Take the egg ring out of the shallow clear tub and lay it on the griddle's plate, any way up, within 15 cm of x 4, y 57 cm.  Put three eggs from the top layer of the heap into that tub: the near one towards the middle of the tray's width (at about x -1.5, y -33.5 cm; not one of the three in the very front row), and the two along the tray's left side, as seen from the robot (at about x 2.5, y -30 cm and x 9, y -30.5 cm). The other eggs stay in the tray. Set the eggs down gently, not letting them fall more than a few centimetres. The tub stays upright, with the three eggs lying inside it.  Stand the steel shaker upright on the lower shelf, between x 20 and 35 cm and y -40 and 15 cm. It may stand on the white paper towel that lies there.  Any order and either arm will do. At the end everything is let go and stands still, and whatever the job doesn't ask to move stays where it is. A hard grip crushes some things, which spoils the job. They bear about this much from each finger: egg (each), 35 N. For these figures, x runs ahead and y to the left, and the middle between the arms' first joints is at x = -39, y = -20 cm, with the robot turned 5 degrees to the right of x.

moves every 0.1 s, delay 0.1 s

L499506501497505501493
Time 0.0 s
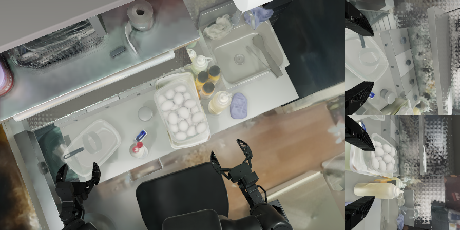C583 R545808260457526587590502544106e600756132 L405810240495558581600498507106e447797127

L498511502495510502493
L496519503492516503481
L496525503489521504483
L494529503487523504474
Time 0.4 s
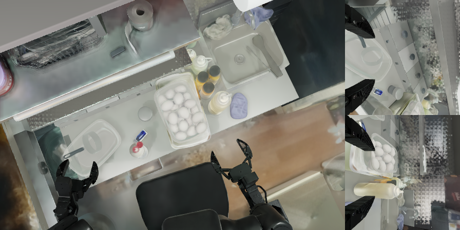C583 R545808260457526587590502544106e600756132 L405815241507565576599502489094e436793126

L494528503487523504481
L493527503488522505474
L493527503488523505482
L495528503487523504474
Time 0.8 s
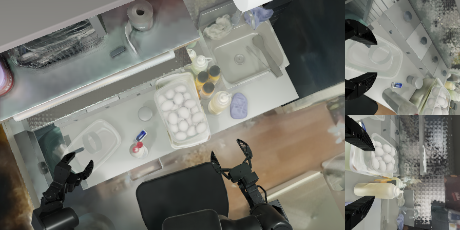C583 R545808260457526587590502544106e600756132 L403826242525577558590503457066e414781129

L495527504487522504482
L499526504488522504476
L500525504488523505483
L501520503491518504484
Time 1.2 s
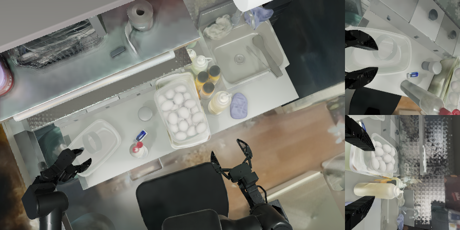C583 R545808260457526587590502544106e600756132 L403836243536587533571497430040e400772141

L502513504494512503490
L502507502496506501494
L500502502
hold
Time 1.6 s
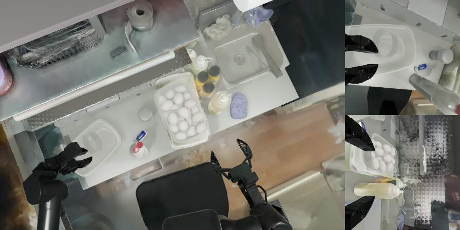C583 R545808260457526587590502544106e600756132 L403841244537590520560493420028e397770149

hold
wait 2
L506513503501500500500
L511525506
L516534506501499499500
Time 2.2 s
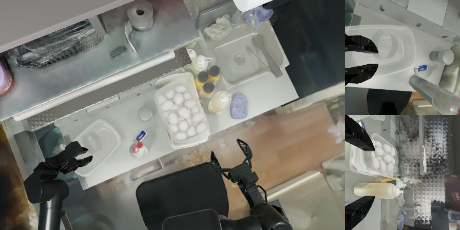C583 R545808260457526587590502544106e600756132 L404844245537590521560494420027e398772150

L515536508
L512528505
L509519504
L503508503500500500474
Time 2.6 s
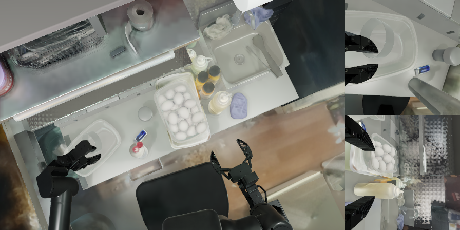C583 R545808260457526587590502544106e600756132 L410856248538590522561494421027e402778153

L501503501500500500474
L499500501500500500482
hold
hold
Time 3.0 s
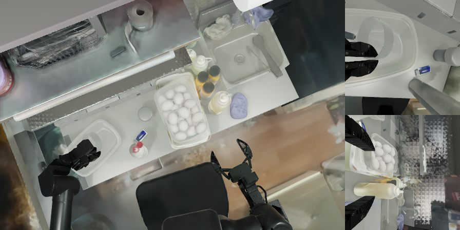C583 R545808260457526587590502544106e600756132 L410858248538590522561494421006e403778154

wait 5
L500486500500500501496
L500471500499500502496
L497454500499501504496
L495447499499502506496
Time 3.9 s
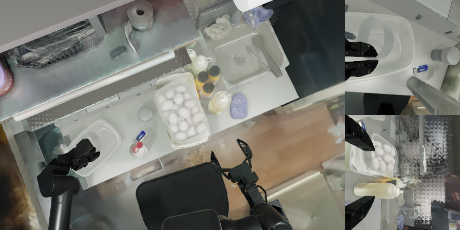C583 R545808260457526587590502544106e600756132 L410851248536591520561493421006e401776153

L484446493498503509496
L475450487496504511496
L459462477494504514496
L450473470493505516496
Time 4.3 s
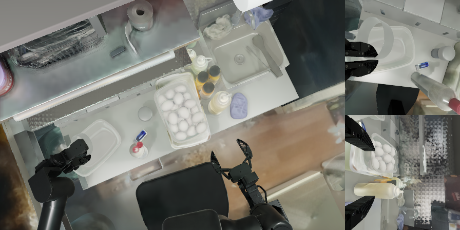C583 R545808260457526587590502544106e600756132 L403831243525596513557496418006e394765151

L445482463492505517496
L444485462492505517496
L443487462492505517496
L444487461491505516496
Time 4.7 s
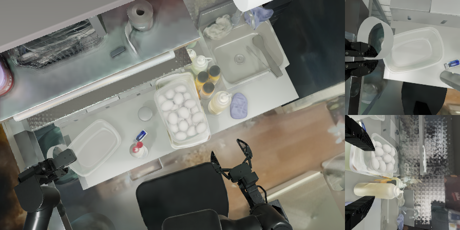C583 R545808260457526587590502544106e600756132 L381823229503600502552500414006e389746146

L444489460491505515496
L441490460492505515496
L440494456492504514496
L442497457493503512496
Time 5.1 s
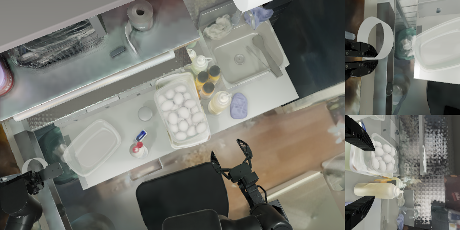C583 R545808260457526587590502544106e600756132 L359819214482598493545502410006e387717146

L441499459494502510496
L441501460495501509496
L441503460496501508496
L442504461496501507496
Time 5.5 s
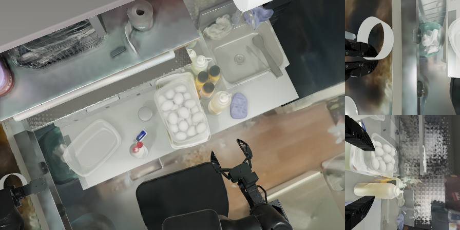C583 R545808260457526587590502544106e600756132 L336819199469594487541501409006e389710145

L454504467496500505496
L467504476498500503496
L484503488
L493501494
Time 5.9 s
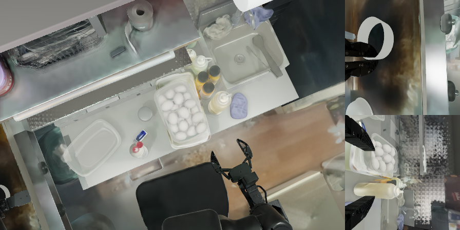C583 R545808260457526587590502544106e600756132 L319821187463591484540500408006e389711145

hold
hold
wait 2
L500510500
L500519500499500501496
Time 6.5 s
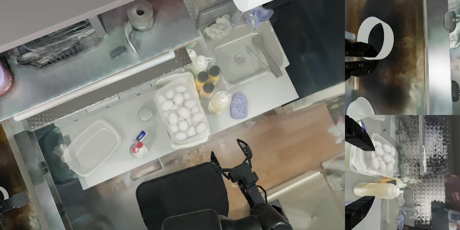C583 R545808260457526587590502544106e600756132 L319821187463591484539500408006e388712145

L502524499
L501521500
L500516500
L500512500
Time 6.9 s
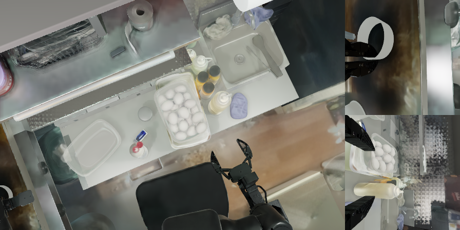C583 R545808260457526587590502544106e600756132 L319830187462591483539500408006e387719145

L500506500500499500523
L500501500500499500523
L500500500500500500519
L500500500500500500508
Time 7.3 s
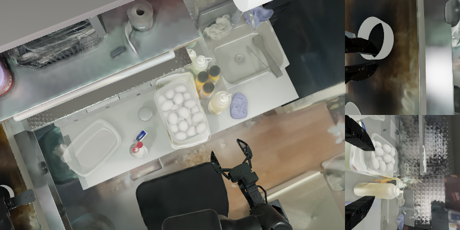C583 R545808260457526587590502544106e600756132 L319832187462591483540500408023e387721145

hold
hold
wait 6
L502486501
L504473502
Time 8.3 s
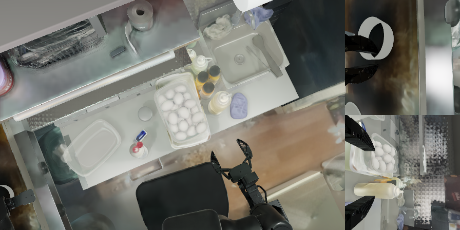C583 R545808260457526587590502544106e600756132 L320831187463591483540499408027e387720145

L511459508500501500500
L520455511500501499500
L536465522502501497508
L548479530503500495508
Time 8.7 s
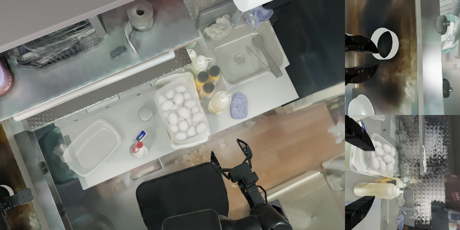C583 R545808260457526587590502544106e600756132 L326816191464592483540499408028e389707146

L557491535503501493511
L556493538503501494508
L557495537503501494511
L559497537503501494508
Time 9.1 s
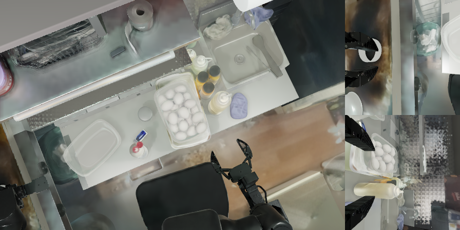C583 R545808260457526587590502544106e600756132 L347812204471595486541499409039e390704146

L559497537504501493511
L559497538504501493508
L558496537504500493511
L559497537505499492508
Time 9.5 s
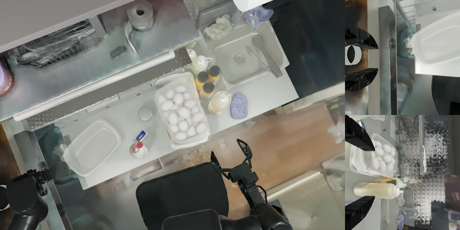C583 R545808260457526587590502544106e600756132 L369810218479597490541500409051e388710150

L558497536505499492506
L558497535504499492500
L558496536504498491500
L558496536505498491500
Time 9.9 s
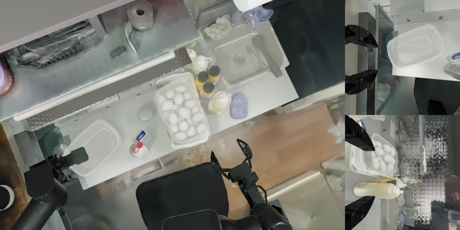C583 R545808260457526587590502544106e600756132 L392809233491600497544501410057e387713160

L556496536506497491500
L556496536506496491500
L555495536506496491500
L556495536506496490500
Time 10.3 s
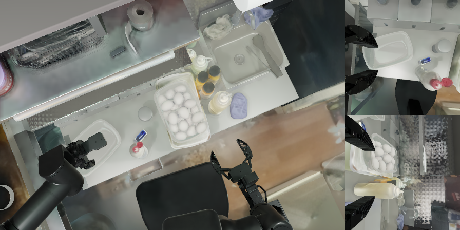C583 R545808260457526587590502544106e600756132 L415807247505600505550502413057e389712175

L556495536506496490500
L555495535506496490500
L556496534506496490500
L556498534505495490500
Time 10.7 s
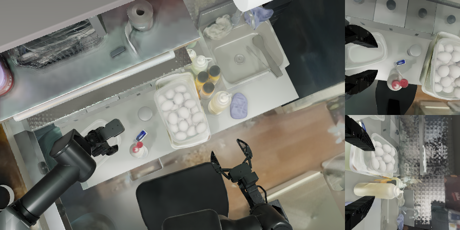C583 R545808260457526587590502544106e600756132 L438805261518597514556502417057e393714188

L559501531505496491500
L560504528505497493500
L561509521503498494500
L561512519502498495500
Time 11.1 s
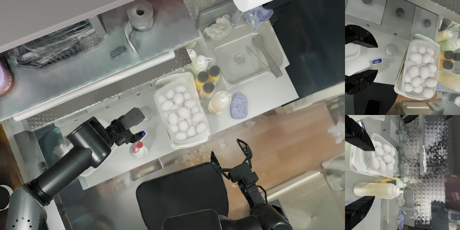C583 R545808260457526587590502544106e600756132 L461806274528593523561501420057e400718202

L561516514501499496500
L561518510501499497500
L547516505
L534513503
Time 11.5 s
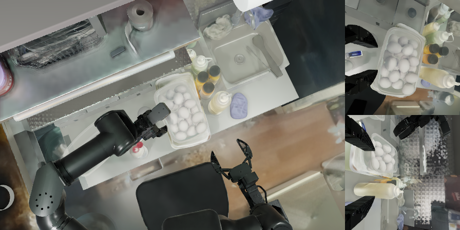C583 R545808260457526587590502544106e600756132 L487813279532591525562500422057e411724215

L516507503
L506502501
hold
hold
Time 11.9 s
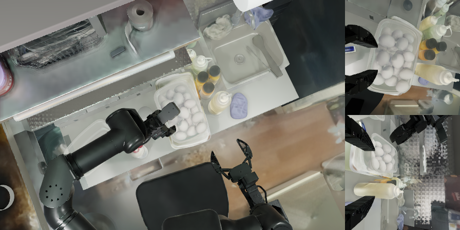C583 R545808260457526587590502544106e600756132 L491814280532591525562500422057e416726219

hold
L505510505
L511521509
L512529507
L510530506
L506523504
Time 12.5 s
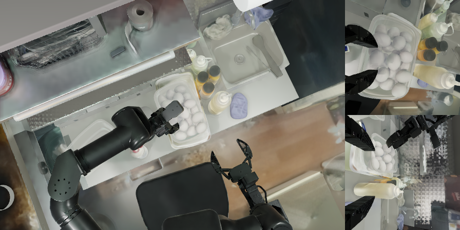C583 R545808260457526587590502544106e600756132 L495822284532591526562500422057e419730222

L504516502
L502508501500500501494
L501503499500501501494
L499501499500501500488
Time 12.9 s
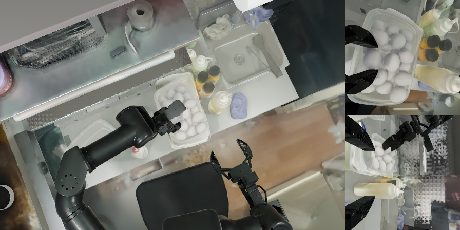C583 R545808260457526587590502544106e600756132 L497827285532591526562500422055e421733223

L499501499500500500488
L499501499500500500488
L499501499500500500494
L499501499500500500494
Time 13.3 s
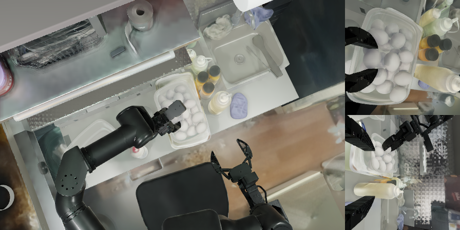C583 R545808260457526587590502544106e600756132 L497827285532591525562500422052e421733223

L499501500500500500494
L499501500500500500504
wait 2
L499493500
L499485500
L500472501
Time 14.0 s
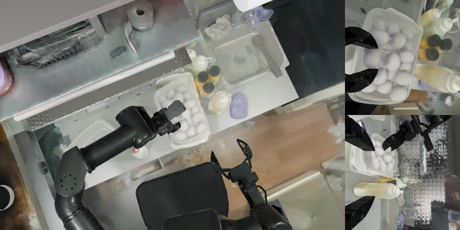C583 R545808260457526587590502544106e600756132 L496826284532591525562500422052e421732223

L502462503
L479472503501499499500
L456486502501498499500
L440500500501496500500
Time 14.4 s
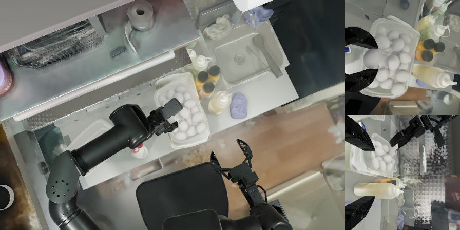C583 R545808260457526587590502544106e600756132 L490816284532591525563499422052e416727220

L442506498501496500500
L442510496501497499500
L442511495501497499500
L443514492501497499500
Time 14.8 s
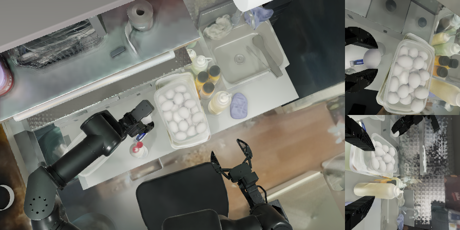C583 R545808260457526587590502544106e600756132 L466820283531591528566500425052e403727207

L445516490500497499500
L446521486500497499500
L448523483
L450527478500497499500
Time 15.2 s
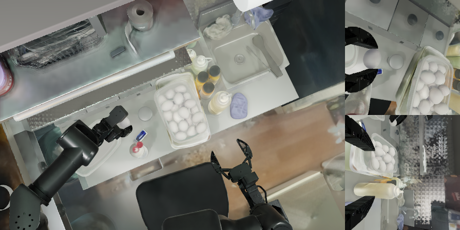C583 R545808260457526587590502544106e600756132 L443827278531590530569500428052e394729194

L453529477
L455530475
L455530475500498500500
L465523481
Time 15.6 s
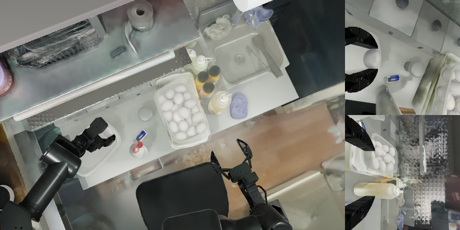C583 R545808260457526587590502544106e600756132 L424838269531590531570500429052e389733182

L475517486
L490507495
L496502498
L501498502
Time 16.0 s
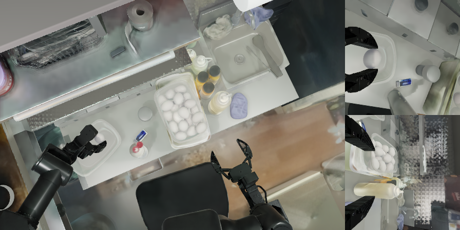C583 R545808260457526587590502544106e600756132 L415844264530590531572500430052e387736177

L501498502
L502498502
L501498502
L501498502
L501498502
L501499502
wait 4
L500511500
L500523500
L500538497
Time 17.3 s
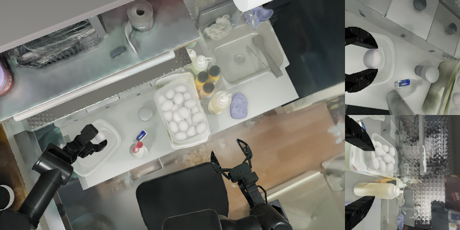C583 R545808260457526587590502544106e600756132 L416846265530590532571501430052e388737178

L499546496
L499539495
L498528495
L498519497
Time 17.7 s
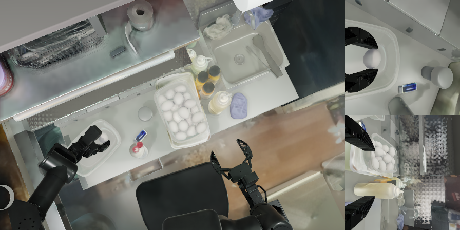C583 R545808260457526587590502544106e600756132 L416860265531590532571500430052e390743183

L499516497
L499510497499501500514
L499505497499501500512
L499502498500500500509
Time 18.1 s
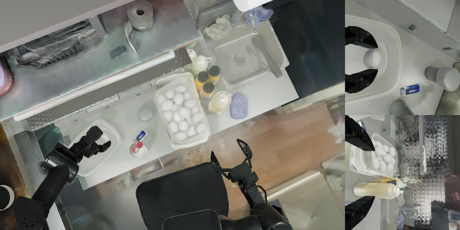C583 R545808260457526587590502544106e600756132 L416864265531590531571500430057e392746185

L500502497
L499503497
L499502497
L499501498
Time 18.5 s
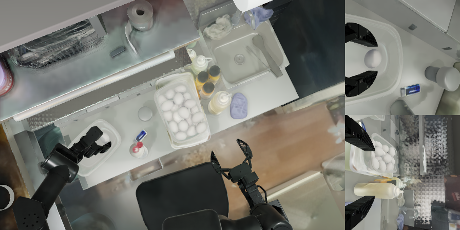C583 R545808260457526587590502544106e600756132 L416864265531590531571500430062e391746185

hold
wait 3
L500487500
L500474500
L504457506
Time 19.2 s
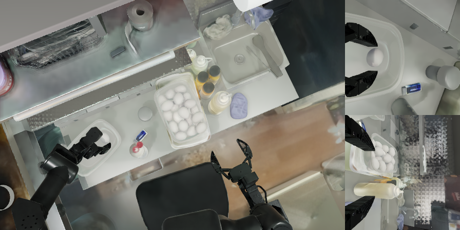C583 R545808260457526587590502544106e600756132 L415861263531590530571499430062e390743183

L510448509501502500500
L526448518501505500500
L538454524501506500500
L549461528501508500494
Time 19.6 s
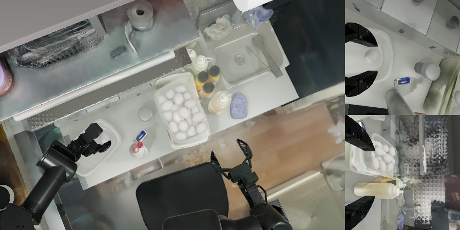C583 R545808260457526587590502544106e600756132 L421845266531591529569499427062e389736182

L552465530501508501494
L553468530501508501491
L553469529501509500494
L553471528501508500492
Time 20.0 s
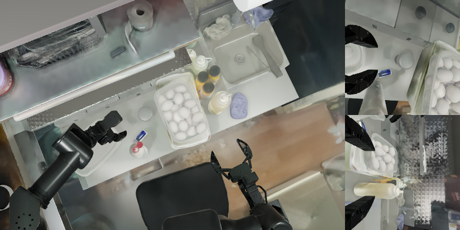C583 R545808260457526587590502544106e600756132 L444831278534591524559499419054e396731197

L554473528501507501495
L556475528501508501500
L556476527500508500500
L556479525500507500500
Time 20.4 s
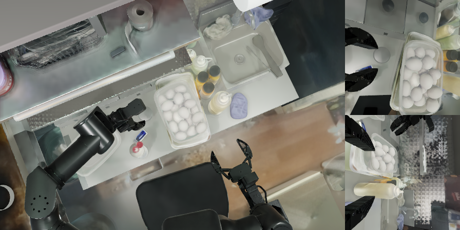C583 R545808260457526587590502544106e600756132 L463823287535591521551500414050e405728210

L556481524501506500500
L545486518500505500500
L533490513500503500500
L515494508
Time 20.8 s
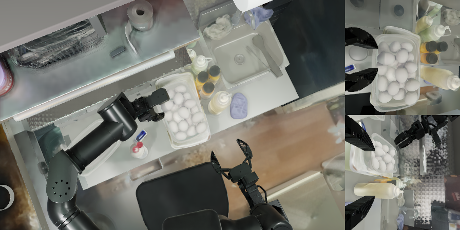C583 R545808260457526587590502544106e600756132 L484817295536592517544499410050e418726221

L506496503
L500498502
L501498502
L500498501
L501498501
L501498501
hold
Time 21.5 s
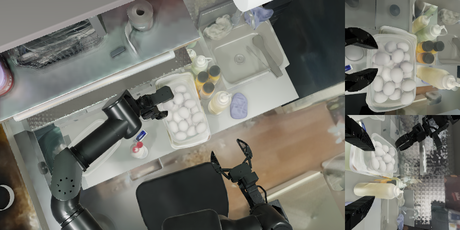C583 R545808260457526587590502544106e600756132 L485816296537591517543500410050e421725223

hold
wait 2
L506510503
L512519506
L513525504
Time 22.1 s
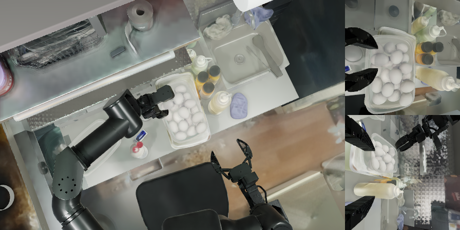C583 R545808260457526587590502544106e600756132 L487818297537591518544500410050e422726223

L509525503
L505521502
L504516500
L502509500500500500494
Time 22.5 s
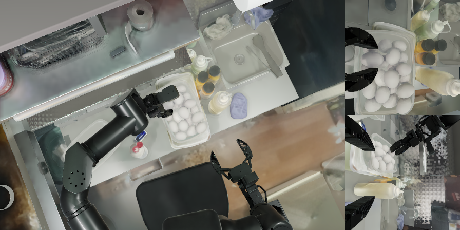C583 R545808260457526587590502544106e600756132 L490825299537591518544500410050e426731226

L501504499500500500494
L499502499500500501488
L499502499500500500488
L500502499500501500488
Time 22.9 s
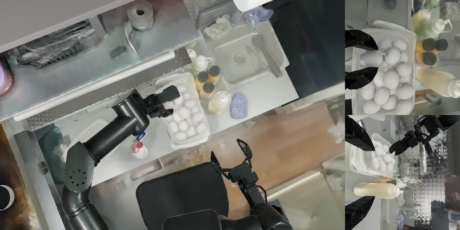C583 R545808260457526587590502544106e600756132 L491827299537591518544500410043e427732226

L499501500500500500488
L499502499500500501494
L499502499500500501494
L499501500500500500494
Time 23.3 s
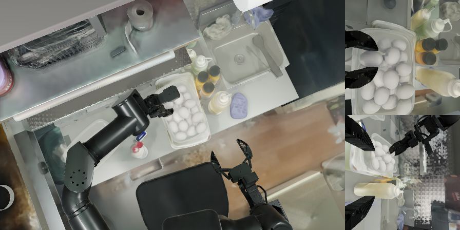C583 R545808260457526587590502544106e600756132 L491827299537591518543500410041e426732226

L499501500500500500504
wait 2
L499492500
L499484500
L498468499
L496458499500499500500
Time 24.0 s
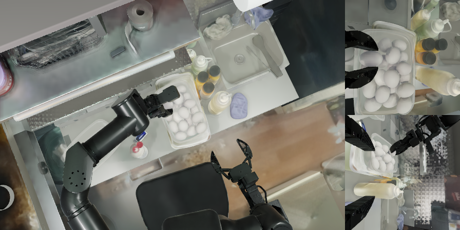C583 R545808260457526587590502544106e600756132 L489822298536592517544500410041e423730224

L477474489501494499500
L458494478502490498500
L444511468500488498500
L449513467500489498500
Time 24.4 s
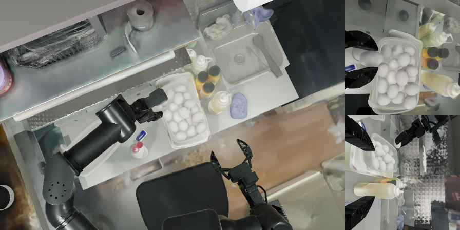C583 R545808260457526587590502544106e600756132 L476818292534591523553501415041e413727217

L449515469500491498500
L449516469500493498500
L447518470500494498500
L448519470500495498500
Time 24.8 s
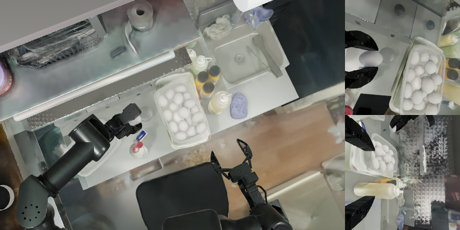C583 R545808260457526587590502544106e600756132 L454824280532591527563501423041e398730200

L447520470500496499500
L448520470500497499500
L448520471500497499500
L447520472500497499500
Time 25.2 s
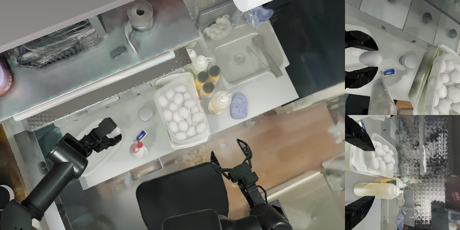C583 R545808260457526587590502544106e600756132 L432833268531590529567501426041e389733182

L447520472500497499500
L446520473500496499500
L459515479500497499500
L469511485
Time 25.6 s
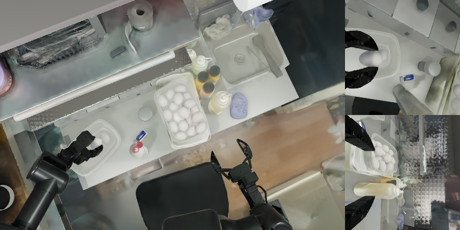C583 R545808260457526587590502544106e600756132 L411841257531590531570500429041e386735168

L487504494
L495500499
L503497503
L503497503
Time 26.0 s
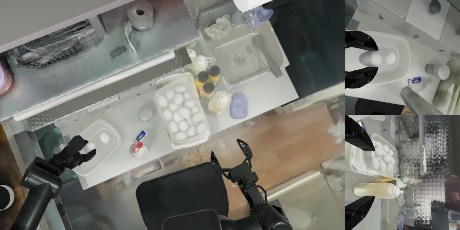C583 R545808260457526587590502544106e600756132 L405844253531590531571500429042e385736165

L502497503
L502497503
L502497503
L501498502
L501498502
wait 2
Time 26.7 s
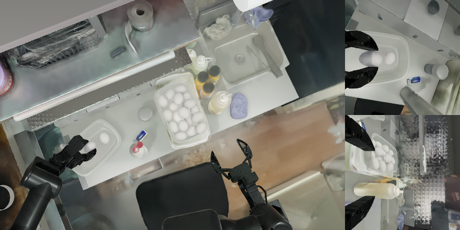C583 R545808260457526587590502544106e600756132 L405843254531590531571500429042e386736166

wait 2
L500512500
L500524500
L499539497
L498546495
L499538494
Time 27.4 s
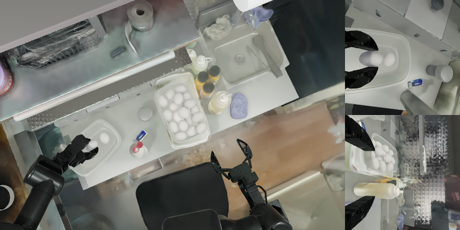C583 R545808260457526587590502544106e600756132 L406852256532589532570501429042e386739170

L498528494
L498519497
L498516497
L498510497499499501514
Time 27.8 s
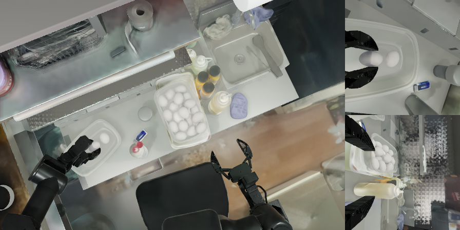C583 R545808260457526587590502544106e600756132 L406862255531590531570500429042e388744175

L498505497499499500512
L499502498499500500509
L499502498
L499502498
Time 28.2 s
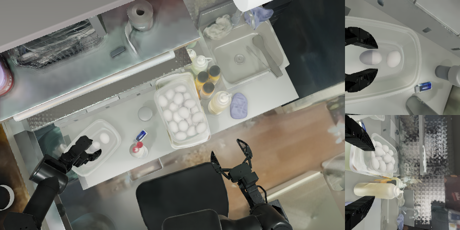C583 R545808260457526587590502544106e600756132 L406863255531590531571500429052e388744175

L498502498
L499502498
L499502498
hold
hold
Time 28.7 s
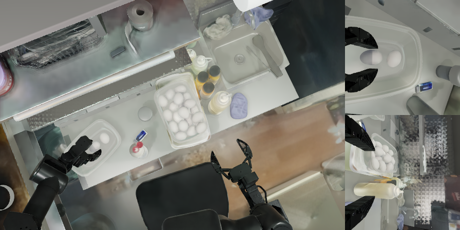C583 R545808260457526587590502544106e600756132 L405864254531590531571500429052e388744175

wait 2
L500486500
L500472500
L505454506
L510446510
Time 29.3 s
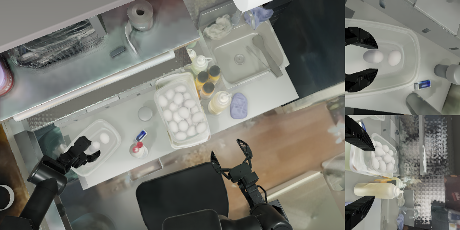C583 R545808260457526587590502544106e600756132 L405857253531591529571499429052e387741173

L527445521
L539451528
L549457532
L550460533
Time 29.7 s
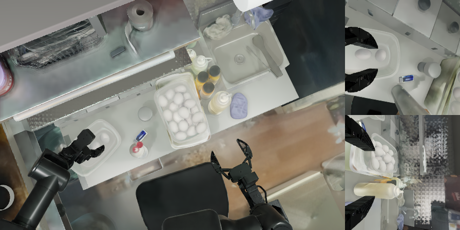C583 R545808260457526587590502544106e600756132 L416839260531590530571499430052e387734173

L551462533
L551463533
L553465530501500501500
L555467528
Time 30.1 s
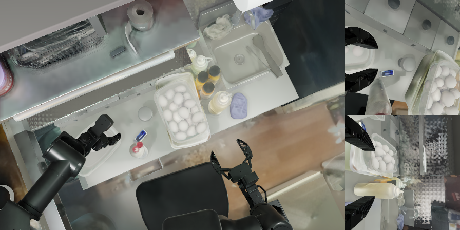C583 R545808260457526587590502544106e600756132 L436826272530591530572499430052e390730186

L560471522
L561476518
L564484509
L565490504
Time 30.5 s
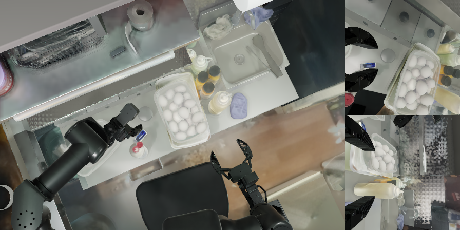C583 R545808260457526587590502544106e600756132 L460816280529591531572500430052e399726202

L566499494
L566503490
L564508484
L563511481
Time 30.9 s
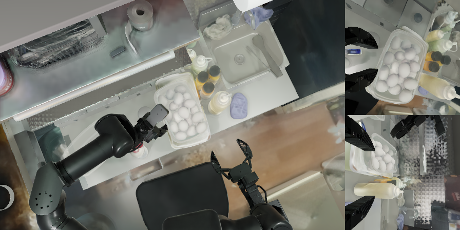C583 R545808260457526587590502544106e600756132 L488816278529590531572501431052e410729215

L549510483
L537508487
L517504494
L506501497
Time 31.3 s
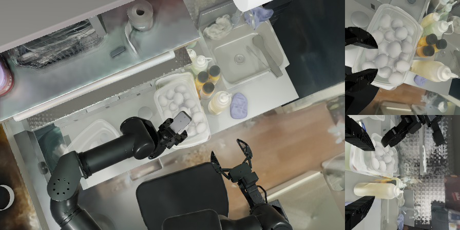C583 R545808260457526587590502544106e600756132 L503819274530590531571500430052e418732221

hold
hold
L504509505
L508519509
L510525508
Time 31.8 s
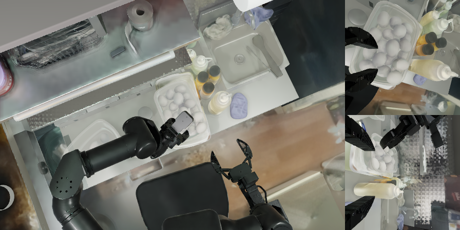C583 R545808260457526587590502544106e600756132 L504821275530590531571501430052e419733222

L509524506
L506518505
L504513503
L502506502499500500494
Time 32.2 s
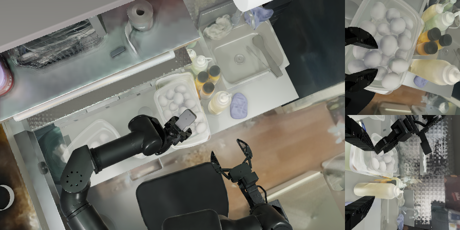C583 R545808260457526587590502544106e600756132 L507829278530590531571500430052e424738224

L501502500499500500494
L500500500500500500488
L500500500500500500488
L500500500500500500488
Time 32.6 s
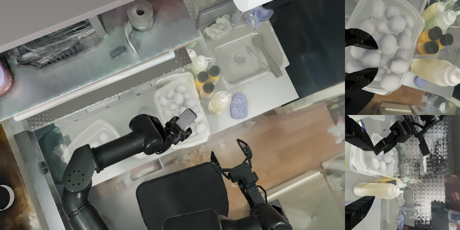C583 R545808260457526587590502544106e600756132 L508831278530591530571500430047e425738225

L500500500500500500494
L500500500500500500494
L500500500500500500494
L500500500500500500504
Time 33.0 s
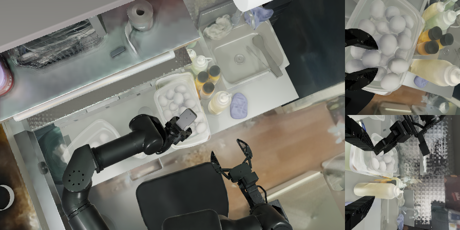C583 R545808260457526587590502544106e600756132 L508831278530591530571500430047e425738225

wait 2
L500492500
L500483500
L498469501
L496459503
L471471509
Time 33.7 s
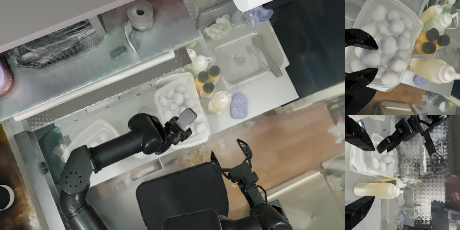C583 R545808260457526587590502544106e600756132 L507823277530591529571499430047e423734224

L448488514
L433502515
L435505512
L435507508
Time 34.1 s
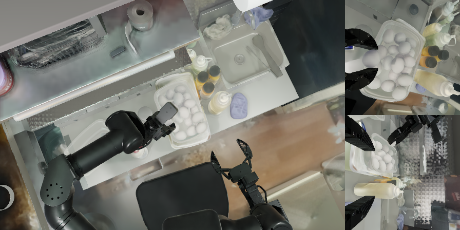C583 R545808260457526587590502544106e600756132 L484819282530590530571499430047e411729215

L434508505501500500500
L436509497
L436511491
L439513482
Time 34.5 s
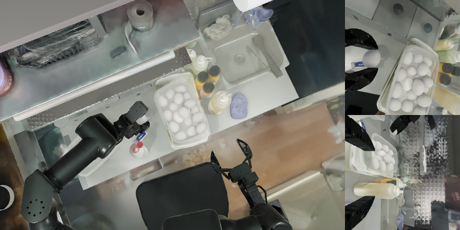C583 R545808260457526587590502544106e600756132 L461823282530590531571500429047e400729204

L440515477
L444516470
L447517466
L448517464
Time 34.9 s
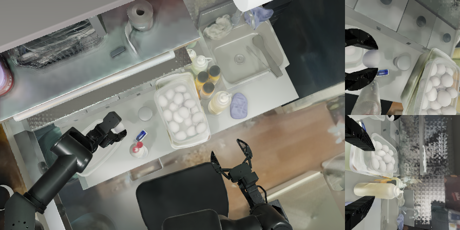C583 R545808260457526587590502544106e600756132 L434830271530590531571501429047e390730185

L448518464
L449517464
L448517464
L447517465
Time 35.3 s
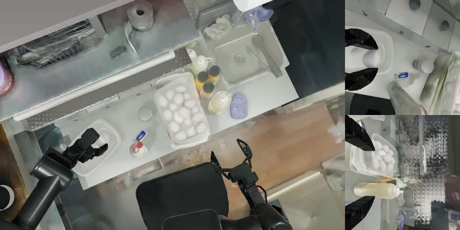C583 R545808260457526587590502544106e600756132 L416836258531590530570500429047e386732170

L447518466
L459515472
L470511479
L486505490
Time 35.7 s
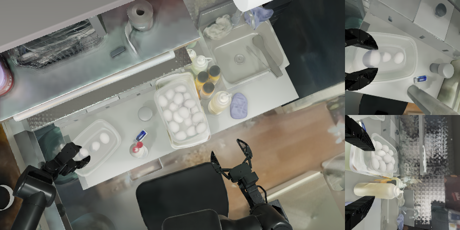C583 R545808260457526587590502544106e600756132 L398842246530590531571500429047e385735158

L494502496
hold
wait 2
L501511500
L500523500
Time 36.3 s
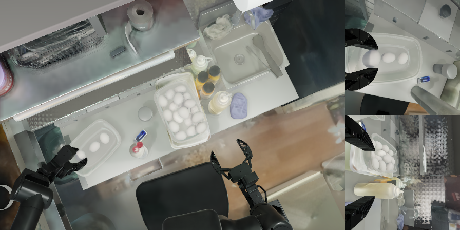C583 R545808260457526587590502544106e600756132 L395843245530590531571500430047e385735157

L501538496
L500545496499499499500
L500537495
L499526495
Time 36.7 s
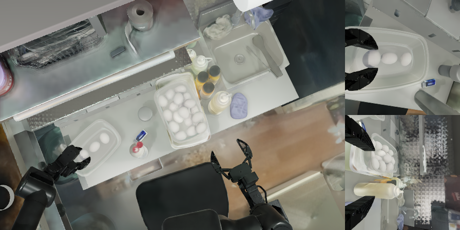C583 R545808260457526587590502544106e600756132 L396857245531590532571500430047e386739164

L500517498
L501514499
L500508499500500500514
L500503499500500500512
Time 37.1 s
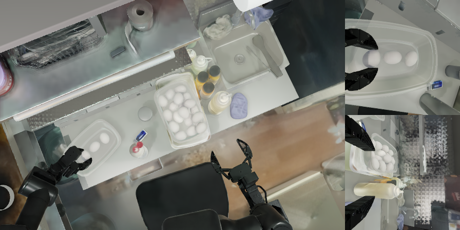C583 R545808260457526587590502544106e600756132 L395863244531590531571500430048e386742168

L500501500500500500510
hold
hold
hold
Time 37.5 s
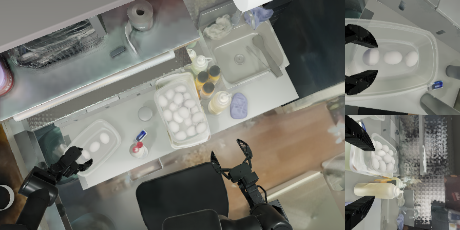C583 R545808260457526587590502544106e600756132 L395864244531590531571500430058e386742168

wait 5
L500486500501500499500
L500471500503501497500
L506455506506502494500
L512447512508503491500
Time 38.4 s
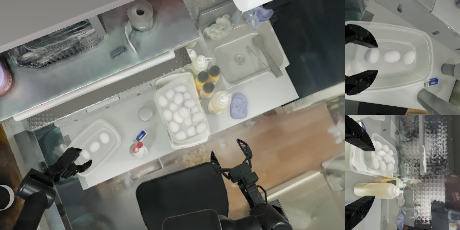C583 R545808260457526587590502544106e600756132 L396857243534588532571499429058e386740164

L531458527511504488506
L544474537512505487506
L555489538511506487510
L554496538510505488508
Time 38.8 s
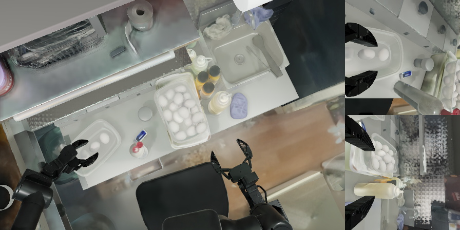C583 R545808260457526587590502544106e600756132 L410843255550575542566498425063e386739163

L555499537510505487510
L554498537510505487508
L553501536510505487511
L554502536511505486508
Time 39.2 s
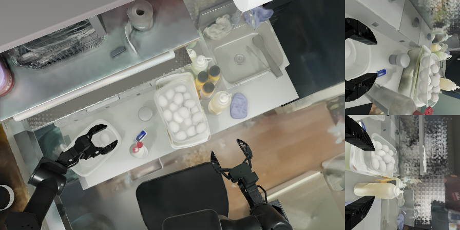C583 R545808260457526587590502544106e600756132 L432841271566557549560498420074e390747177

L540506526509504488510
L527510516508504490507
L510508508504502495505
L503505502
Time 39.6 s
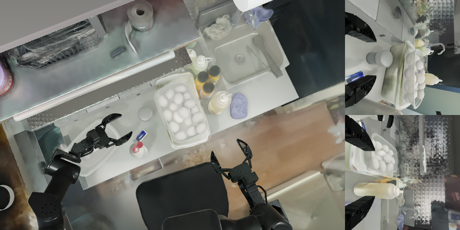C583 R545808260457526587590502544106e600756132 L447842280577539550555500416084e398760188

L498499501
L499498501
L499498501
L499498501
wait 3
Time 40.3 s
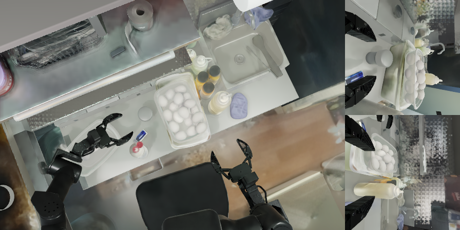C583 R545808260457526587590502544106e600756132 L447843281577539550555500416085e400762190

hold
L510505506
L520510513
L533516520
L537520523
L533518520
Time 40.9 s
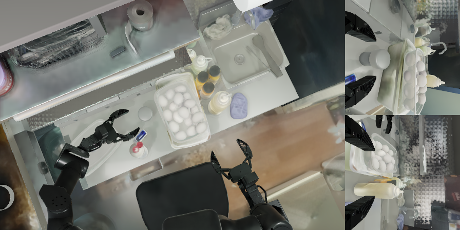C583 R545808260457526587590502544106e600756132 L456847287577539550555500416085e405766194

L526516516
L517512512500499501495
L514509508500499500495
L506505504500500500460
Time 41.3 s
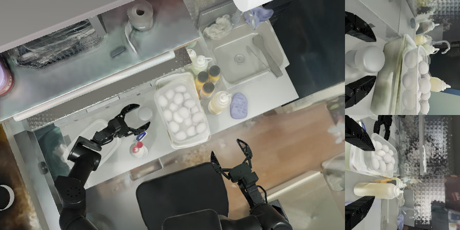C583 R545808260457526587590502544106e600756132 L466852293577539551555500416084e413771200

L503503501500500500460
L500501500500500500460
L501501500500500500460
L501501500500500500460
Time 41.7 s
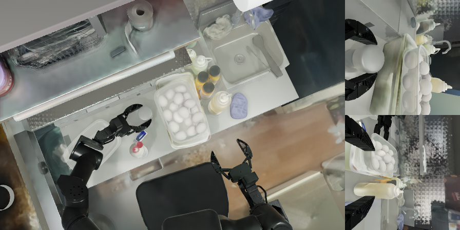C583 R545808260457526587590502544106e600756132 L466853294577539550555500416070e414772201

L501501500500500500460
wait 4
L498487498
L495473496
L489449496501497500490
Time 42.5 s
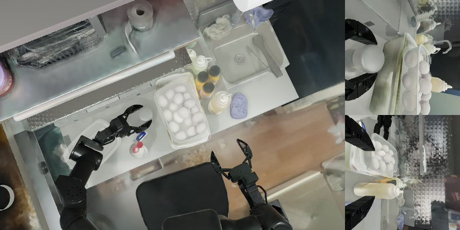C583 R545808260457526587590502544106e600756132 L466851293577540550555499416070e411769199

L487435496501495500490
L487428494501490499490
L487427495502484499490
L487431493502480499490
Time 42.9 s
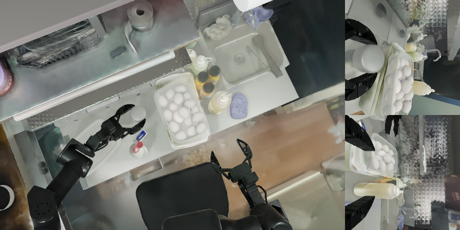C583 R545808260457526587590502544106e600756132 L459826291567541563569500427070e394750187

L488434494502477499490
L488436494501476499490
L489436494501476499490
L488435495502476499490
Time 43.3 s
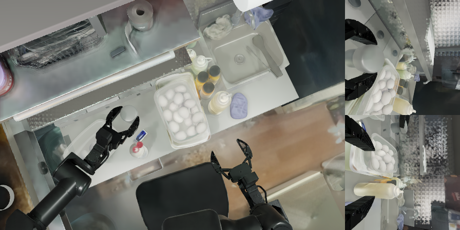C583 R545808260457526587590502544106e600756132 L452806288543541580588500453070e387739173

L489436495503476499490
L488436495503476500490
L488437495502476500490
L484439498502476500490
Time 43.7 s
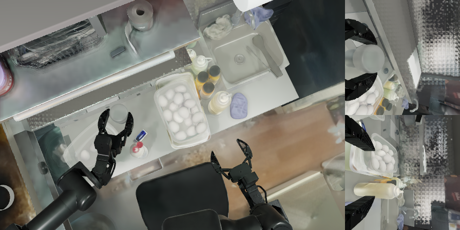C583 R545808260457526587590502544106e600756132 L445784286510541591599500489071e385733166

L482441501503476500490
L471449509503477500490
L462457515502477500490
L462470517502481501490
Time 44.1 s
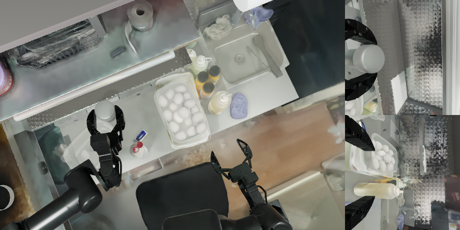C583 R545808260457526587590502544106e600756132 L434765287477541588597500525071e386728172

L471479516503488501490
L484491509501494500490
L494494504
L501494502
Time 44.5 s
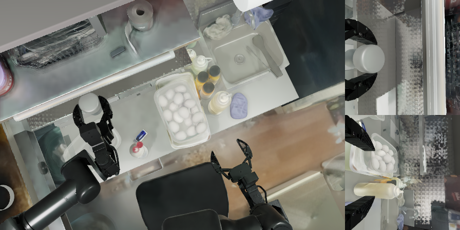C583 R545808260457526587590502544106e600756132 L424760291463541584592501540071e387725177

L500494501
L500494501
L500496501
L500498500
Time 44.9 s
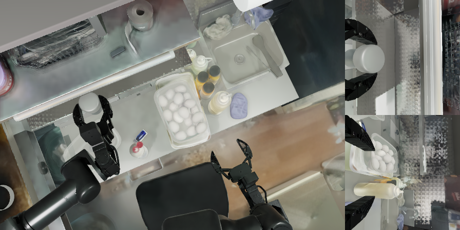C583 R545808260457526587590502544106e600756132 L424759291463540584592500540071e387725177

hold
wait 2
L495500512
L490501524
L484501535
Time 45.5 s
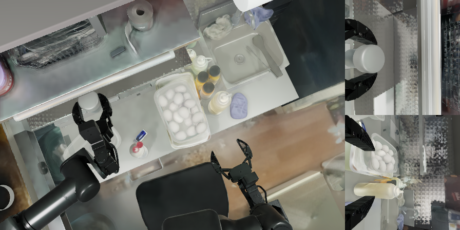C583 R545808260457526587590502544106e600756132 L422758296464539584592500540071e388724179

L482503540
L484505532
L488507522
L494511512
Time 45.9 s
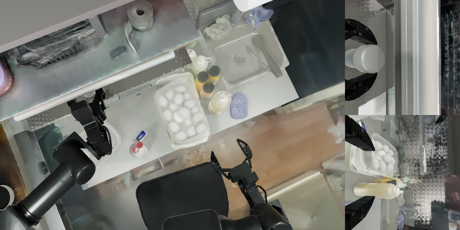C583 R545808260457526587590502544106e600756132 L417759308464539584592500540071e390723185

L497514507
L499511503500500500519
L500506501500500500519
L500503500500500500517
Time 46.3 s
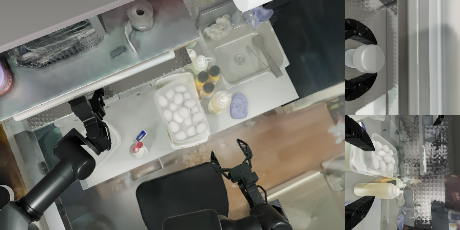C583 R545808260457526587590502544106e600756132 L415761310463539585592500540076e391724187

L500504500499500500508
L500504500
L501505499
L501504499
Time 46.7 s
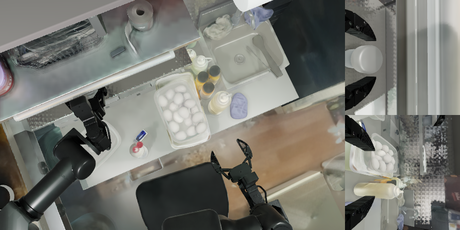C583 R545808260457526587590502544106e600756132 L415761311463539585592500540088e391724187

L501503499
hold
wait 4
L505499488
L510497477
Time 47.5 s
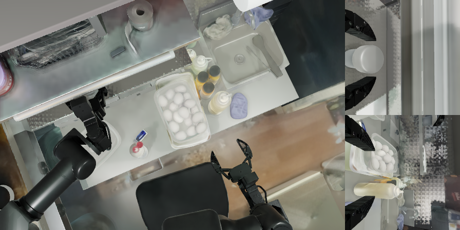C583 R545808260457526587590502544106e600756132 L416762310463539584592500540088e390724186

L516494461
L520490452
L519492459
L514493470
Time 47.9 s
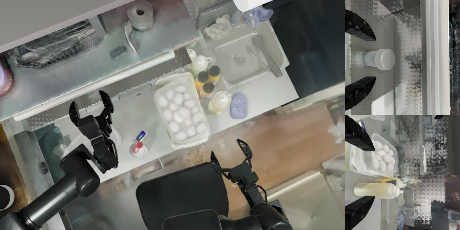C583 R545808260457526587590502544106e600756132 L422761294463540584591500540088e388725179

L505495485
L501496496
L498497500
L499498500
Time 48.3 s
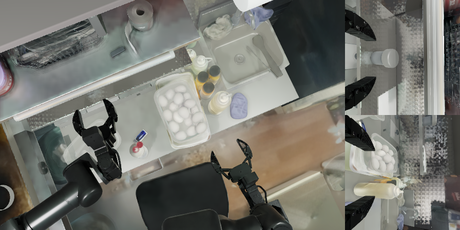C583 R545808260457526587590502544106e600756132 L425760289463540584592500540088e387725176

L499498500
L499498501
L499498501
hold
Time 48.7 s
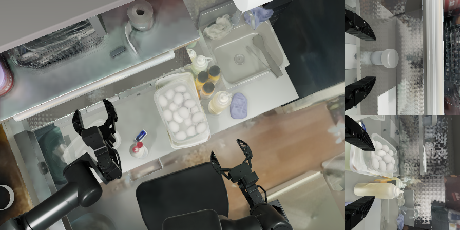C583 R545808260457526587590502544106e600756132 L425760288463539584592500540088e387725176

hold
hold
hold
hold
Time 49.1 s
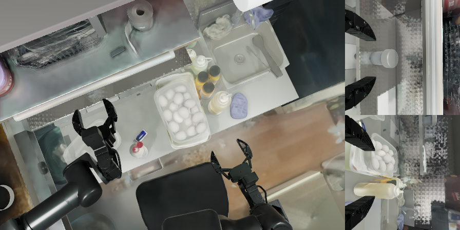C583 R545808260457526587590502544106e600756132 L425759289463539584592500540088e387725176

hold
hold
hold
hold
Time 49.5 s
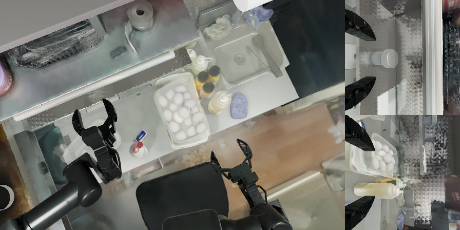C583 R545808260457526587590502544106e600756132 L425759289463539584592500540088e387725176

done
